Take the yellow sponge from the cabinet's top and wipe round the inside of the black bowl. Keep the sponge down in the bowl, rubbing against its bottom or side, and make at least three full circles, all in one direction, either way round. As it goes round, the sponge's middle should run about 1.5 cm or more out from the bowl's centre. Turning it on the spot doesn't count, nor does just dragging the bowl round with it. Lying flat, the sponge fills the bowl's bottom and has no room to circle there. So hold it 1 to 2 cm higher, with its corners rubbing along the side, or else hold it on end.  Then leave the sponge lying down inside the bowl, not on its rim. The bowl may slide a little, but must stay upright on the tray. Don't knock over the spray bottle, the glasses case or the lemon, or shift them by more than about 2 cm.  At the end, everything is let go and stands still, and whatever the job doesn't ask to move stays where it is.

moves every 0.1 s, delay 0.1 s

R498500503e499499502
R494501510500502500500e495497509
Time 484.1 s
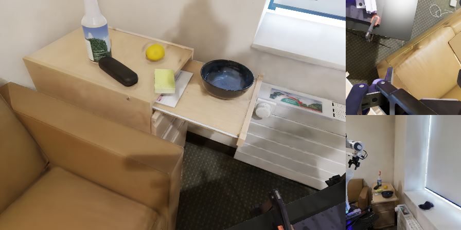C544 R526518313492594467417476450089e613440249

R486502522500503500500e488493520
R477504538501506500500e480489534
R469507554501509500500e471487549
R463513569501511499500e462487563
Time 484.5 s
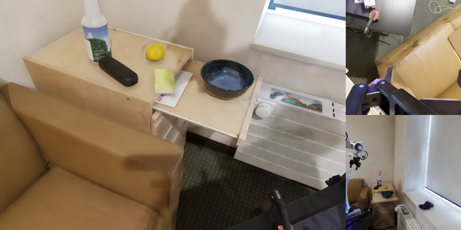C544 R522520319489594468415475453089e609439255

R458522582501513498500e454489575
R455532592501514496500e446495584
R454544600502515495500e439503590
R455556606503516493500e434513592
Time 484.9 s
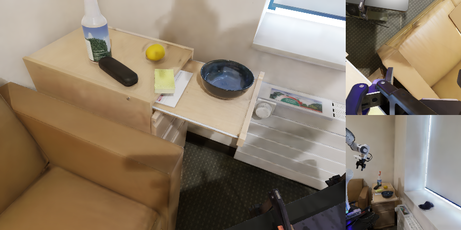C544 R511527343485595472410475464089e597437273

R457567609505517492500e431524591
R462576608506517491500e430534588
R467583606508516490500e431544582
R473588601509515490500e434552575
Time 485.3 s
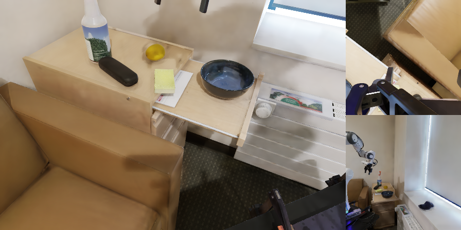C544 R501548373486597480404482478089e580443296

R479589594510514490500e439558566
R484587585510512490500e444561557
R489581575510510490500e451561548
R492572565510508491500e458558538
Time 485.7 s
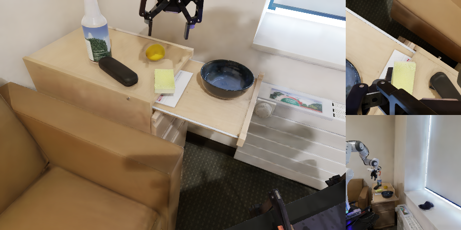C544 R497572394492599488401490488089e566456312

R494560554510506492500e466552529
R495546543509505493500e474542521
R496529531507503495500e482530513
R497513521505502497500e489518507
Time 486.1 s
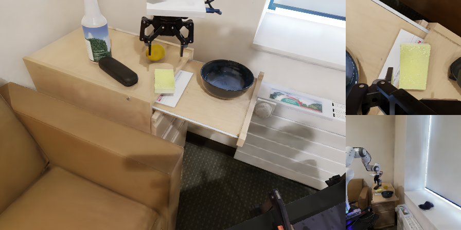C544 R496593408498600497400498493089e556470322

R498502514504502498500
R499497510503502498500
R500496508502502498500
R500497507502502498500
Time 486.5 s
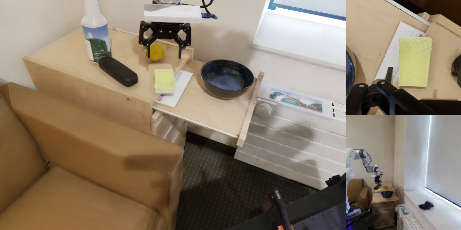C544 R495594410498600498400498494089e554473323

R501498505502501498500
R502499504
R501501502
hold
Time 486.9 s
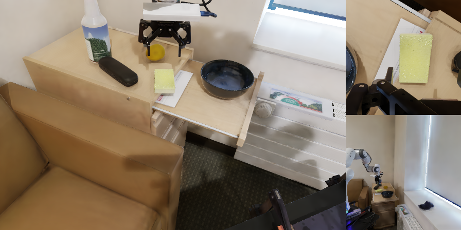C544 R495594411499600500400499494089e554473323

hold
hold
hold
hold
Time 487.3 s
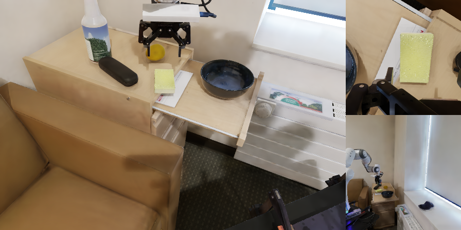C544 R495594412500600500400500495089e554474323

hold
R502510507
R504520515
R504535516
R502544515
R500547512
R497534509
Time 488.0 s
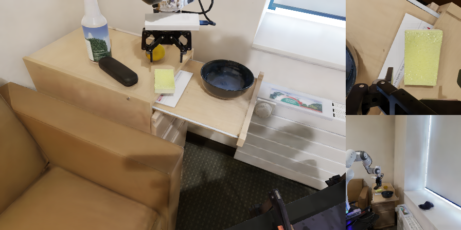C544 R497604415503600500400503496089e552480326

R494528506500498503500
R493521505500498503500
R493519504500499504500
R494518504499499504500
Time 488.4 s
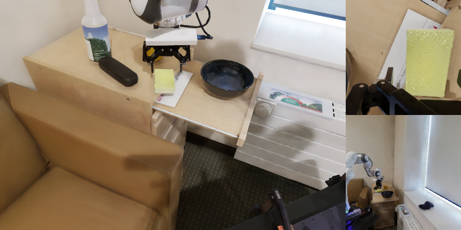C544 R497612416504600500400504495089e550486328

R495514503499499504500
R495512503499499504500
R495511503500499504500
R494511502500499504500
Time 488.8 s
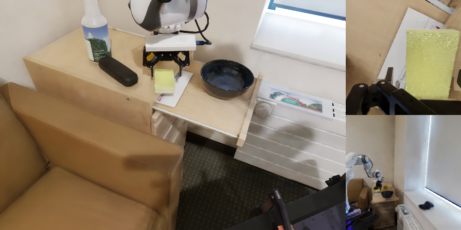C544 R497616416504600500400504495089e549489329

R495510501499499504500
R495510501499499504500
R495509502499499504500
R495507502499499505500
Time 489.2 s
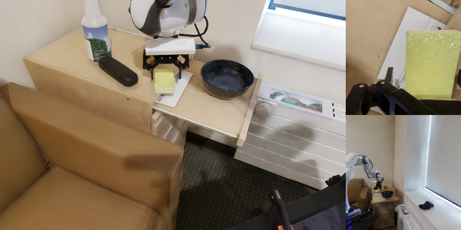C544 R497619416504600500400504495089e549491330

R495505502499499505500
R495503502499499505460
R495502501499499504460
R495501501499499504460
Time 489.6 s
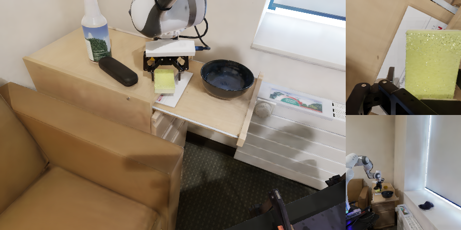C544 R497620416504600500400504495076e549492330

R495502501499499504460
R496502501499499504460
R497502500500499503460
R498502500500499502460
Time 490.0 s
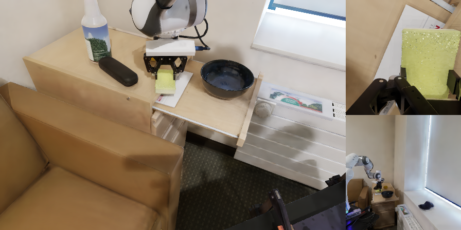C544 R496620417502600500400502494058e550492331

R499501499500500501460
R499501498
R500501498
R500501498
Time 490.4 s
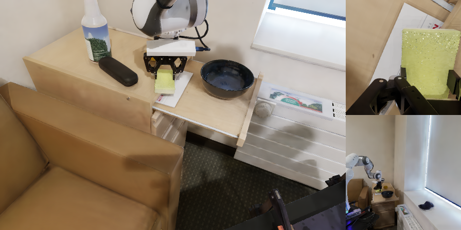C544 R496620417500600500400500494058e550491331

R501501498
R501500498
R501500498
R501500498
R501500498
R501500498
R502500499
R502500499
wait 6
R503486499
R504473499
R516456501
R526440502500502500490
R538441502499503499490
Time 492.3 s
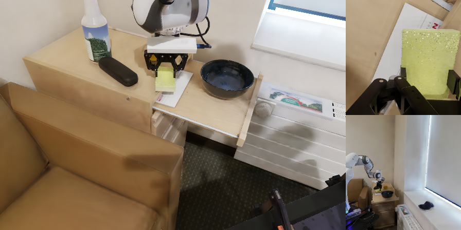C544 R498614418500600501400500495057e552487330

R545447499498503499490
R546457497498502500490
R548469497498502500490
R549477498498502501490
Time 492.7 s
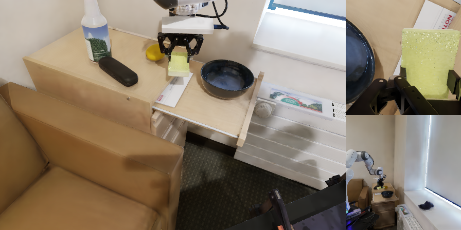C544 R511602420501600501400501499057e557477328

R547481499498502501490
R546485501499502501490
R546487504500502502490
R544489505501502502490
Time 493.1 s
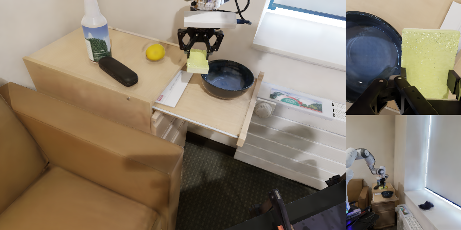C544 R526601421502600499400502503057e562472328

R544492505501502502490
R541494505501502502490
R536494505
R528494505501501502490
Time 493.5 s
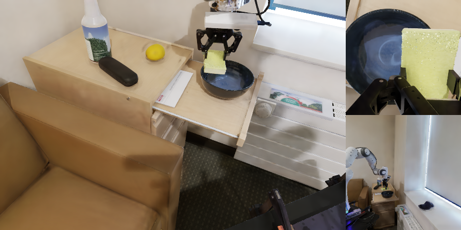C544 R540602423502600499400502506057e566469329

R522494505
R517493505501501502490
R513493505
R511493505501501502490
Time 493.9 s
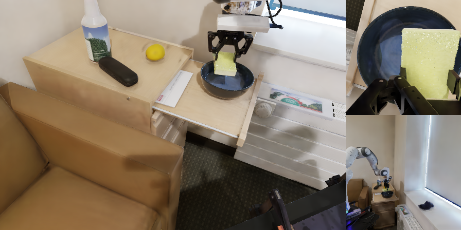C544 R547603423502600499400502508057e569469330

R509492505
R507492505
R506492506502500502490
R506493506
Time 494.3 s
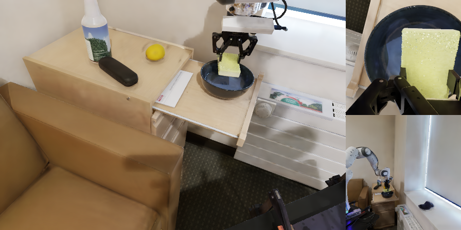C544 R550604423501600499401502510057e570469330

R506493506501500502490
R504492505
R502491506
R500491506
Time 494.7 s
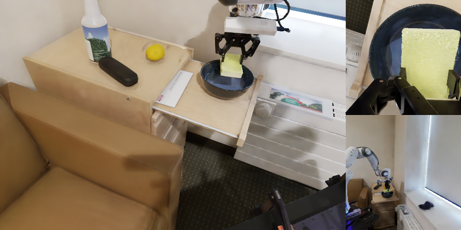C544 R552605424501600499401501511057e571469331

R498491505
R498491505
R498491505
R498491505
R498493504
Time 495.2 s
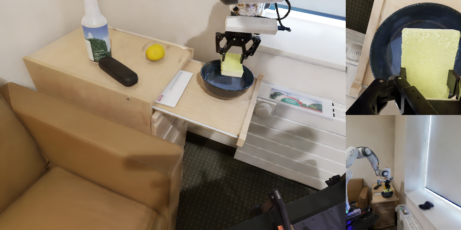C544 R552603424501600499401501510057e571468331

R498496502
R498499500
R498501499
R499502499
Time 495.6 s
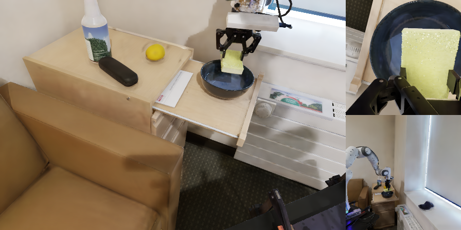C544 R552602425500600500400500510057e572468330

hold
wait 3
R498516501
R496531501
R496533502
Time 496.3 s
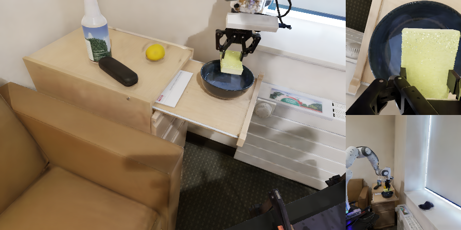C544 R551604424499600499401499510057e571469331

R491541506
R486545511
R484540513
R484532503
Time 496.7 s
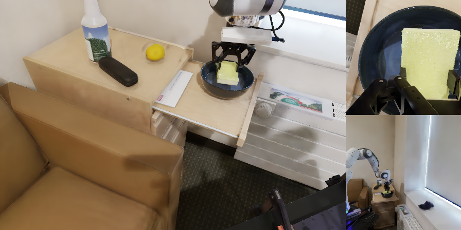C544 R549614422499600497400500509057e570474334

R486522492
R503510488503501499490
R519502484503502499490
R532499493
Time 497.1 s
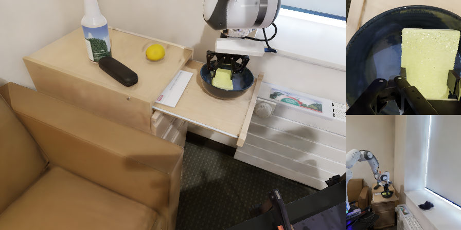C544 R548620421499600499400499509057e569477336

R539495503
R531495520
R520496533
R497500536
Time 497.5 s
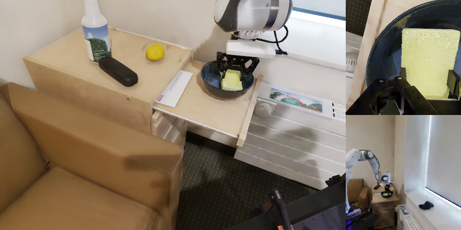C544 R557619424499600500401499511057e571477337

R478506536
R463511525
R455514513
R460513493
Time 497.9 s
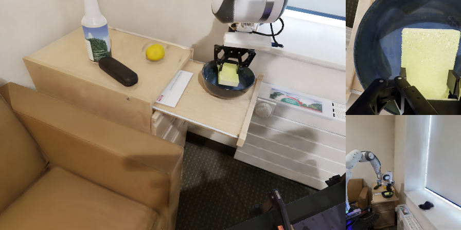C544 R550618430498600500400498509057e570480338

R467509479500501497490
R488503471500502497490
R507499466501502498490
R528495471501503498490
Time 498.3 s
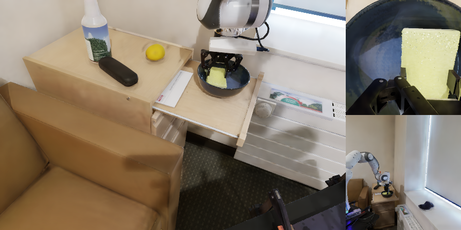C544 R542621424499600499400499508057e567480337

R542490476501503498490
R545489493
R544490508
R528494523
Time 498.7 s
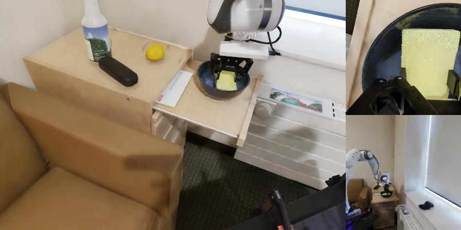C544 R553620421500600499401500511057e570477336

R513499533
R489503534
R471508534
R461512520
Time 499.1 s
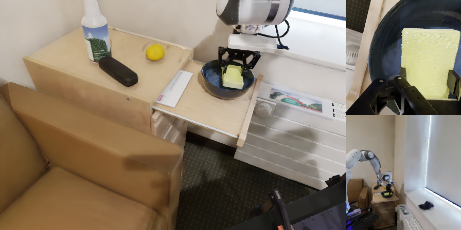C544 R555618429498600500401498510057e571478338

R456514506
R464512487
R473508474500502497490
R496502469500502498490
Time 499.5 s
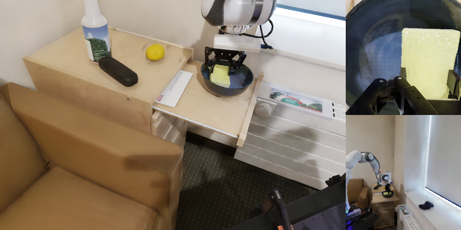C544 R543620427498600499400498508057e568481338

R516497466501502498490
R534493473501503498490
R545489481501503499490
R544489500
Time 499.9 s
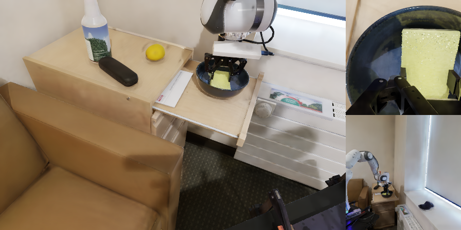C544 R548621421500600499400500510057e568478336

R541491515
R522496528
R504501535
R480505533
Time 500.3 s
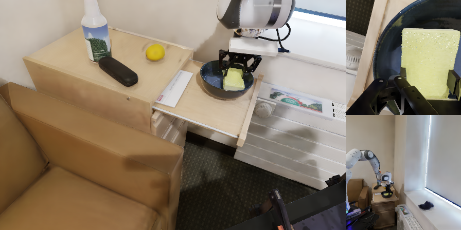C544 R558618425499600500401499512057e572477337

R464510530
R457513514
R456513499
R468510482500501497490
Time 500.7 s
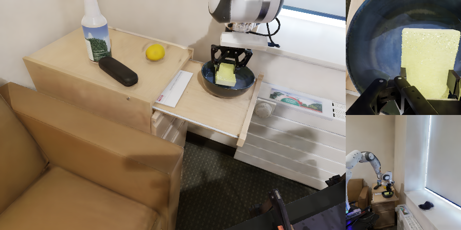C544 R549619430497600499400497509057e570481339

R481505470500502497490
R505500468501502497490
R524495466501503497490
R539491477501503498490
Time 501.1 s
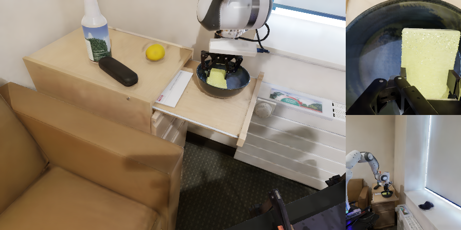C544 R544621423499600499400499508057e567480337

R547489488501502498490
R542490507
R536493521
R515498531
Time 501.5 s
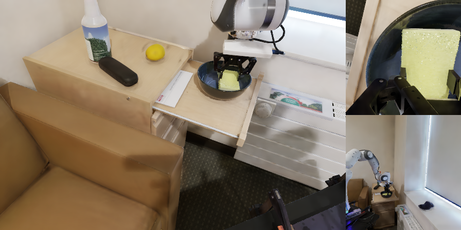C544 R555619423499600499401499511057e571477336

R496503536
R475507532
R461512526
R458514507
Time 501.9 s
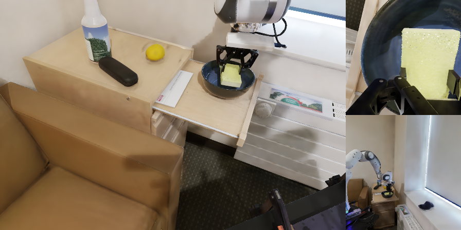C544 R552618430498600499400498509057e571479338

R459513492501501497490
R474508477501502497490
R489503469501502497490
R514498468501502498490
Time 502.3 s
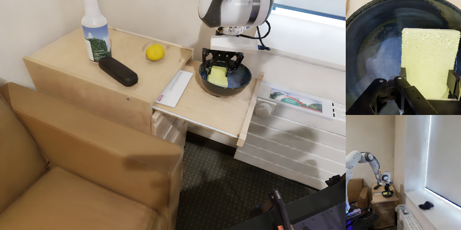C544 R542621426498600499400498508057e567481337

R532493468501503498490
R543490481501503498490
R548489495
R538491513
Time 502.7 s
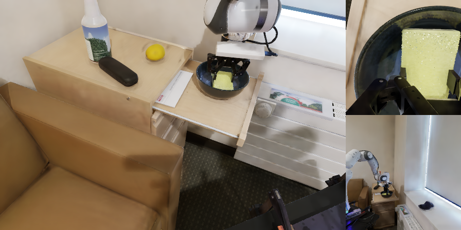C544 R549621421499600499401500510057e568478336

R527495526
R504500530
R487504531
R483507527
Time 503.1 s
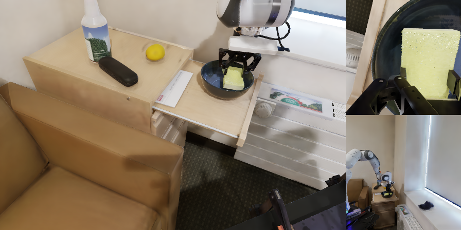C544 R556618426499600500401499511057e572477337

R479510518
R480511509
R480510504
R481508502
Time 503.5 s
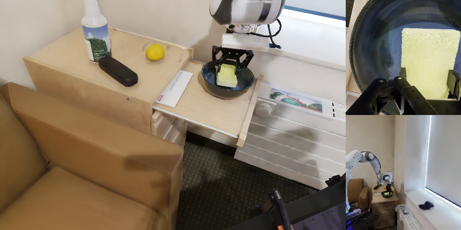C544 R550619429498600500400498509057e570480339

R486506500
R491504498
R495503496500502498490
R498503494500502498490
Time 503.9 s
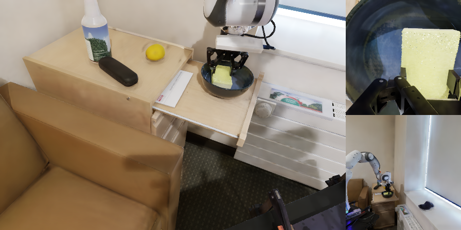C544 R547620428498600500400498508057e569481338

R498503491500502498490
R498502490500502498490
R498501492501502498490
R499499495501502498490
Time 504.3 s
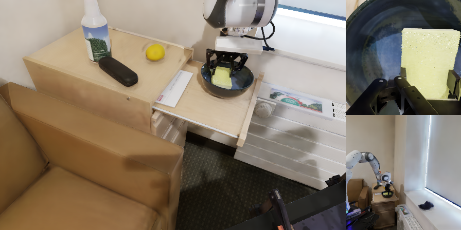C544 R547621426498600498400498508057e569481338

R499498497501503498490
R500498498502503498490
R500498498502503498490
R500498498502502498490
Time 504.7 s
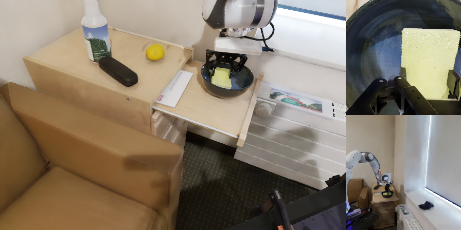C544 R546621426498600499400499510057e568481338

R502498498
R503498499
R503498500
R503499500
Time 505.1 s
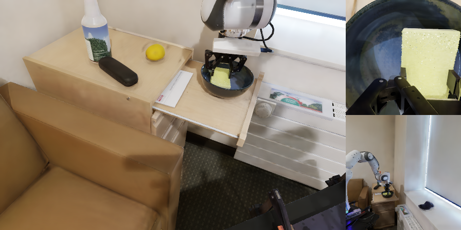C544 R546620425500600500401500511057e567480337

R502500501
hold
hold
hold
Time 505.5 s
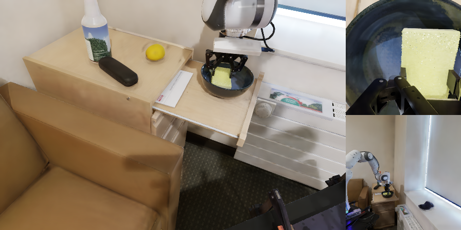C544 R547620425500600500401500511057e567480337

hold
R506503502
R513504503
R515507503
R515510503
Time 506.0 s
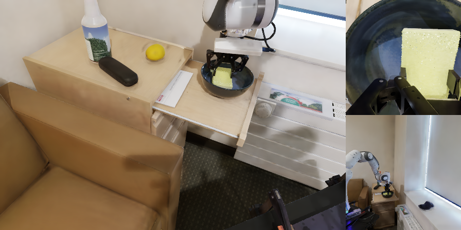C544 R549620426501600500401501511057e568480337

R510510503
R505510503
R500509503
R498509503500497501490
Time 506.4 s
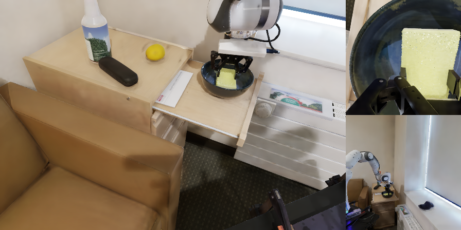C544 R551621426501600500401501513057e569480337

R497508503500497501532
R497508503500497501532
R497507503500497501532
R498507503500497501524
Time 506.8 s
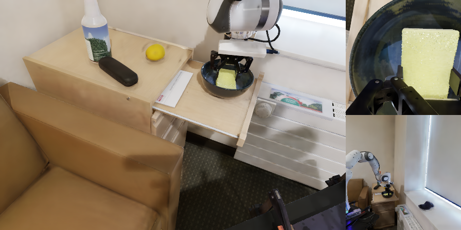C544 R551622426501600500401501513074e568480338

R498507503500497501515
R498507504500498501506
R498506504
R498503505
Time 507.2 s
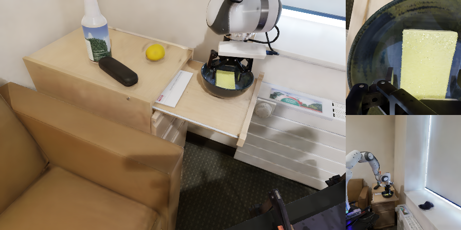C544 R551623425501600500401501511089e568481338

R499501505
R499500504
hold
hold
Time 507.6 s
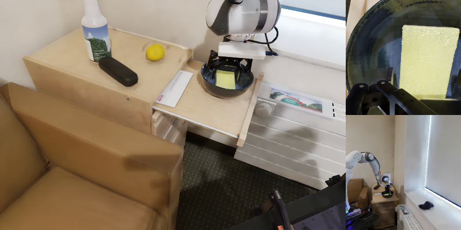C544 R551623427501600501401500510089e569482339

R499499498
R499485497
R499470497
R500448497
R501429494
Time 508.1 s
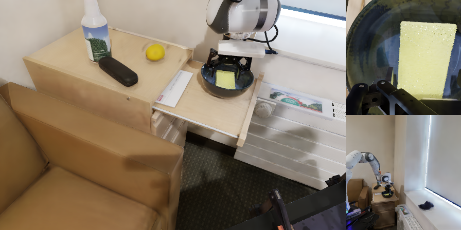C544 R550621428500600501401500510089e569481338

R503421492
R505421487
R506445483498500498500
R507468480498500497500
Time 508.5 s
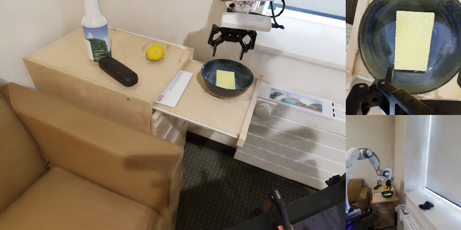C544 R549599431497600502401497510089e572471333

R508488480498500497500
R509498482498500496500
R509499485498500496500
R508497488499500497500
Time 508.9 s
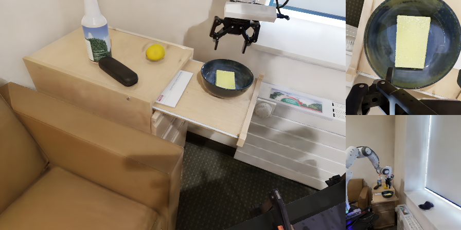C544 R549597429498600501400498509089e572467330

R505495490
R503493492
R501494495
R500496498
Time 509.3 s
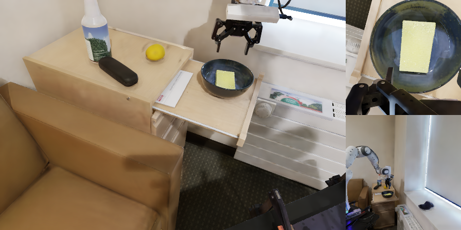C544 R551596427500600500400500509089e572466329

R500498499
hold
R500502501
R500502502
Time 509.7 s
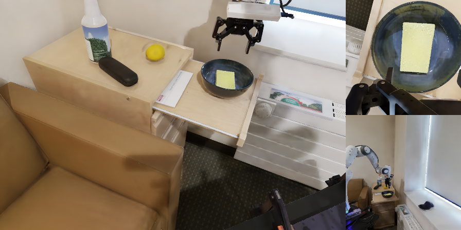C544 R551595426500600500400500510089e572465328

R500502502
R500502502
R500502502
R500502502
R500502502
R500502502
R500502502
R500502502
R500502502
R499501502
R499501503
R499500503
R499500503
R499500502
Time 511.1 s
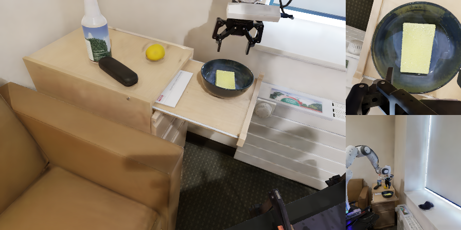C544 R551596426500600500400500510089e572465329

hold
hold
hold
hold
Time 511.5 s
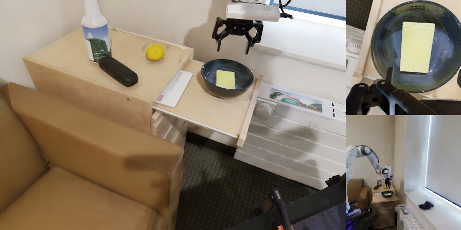C544 R551596426500600500400500510089e572466329

done
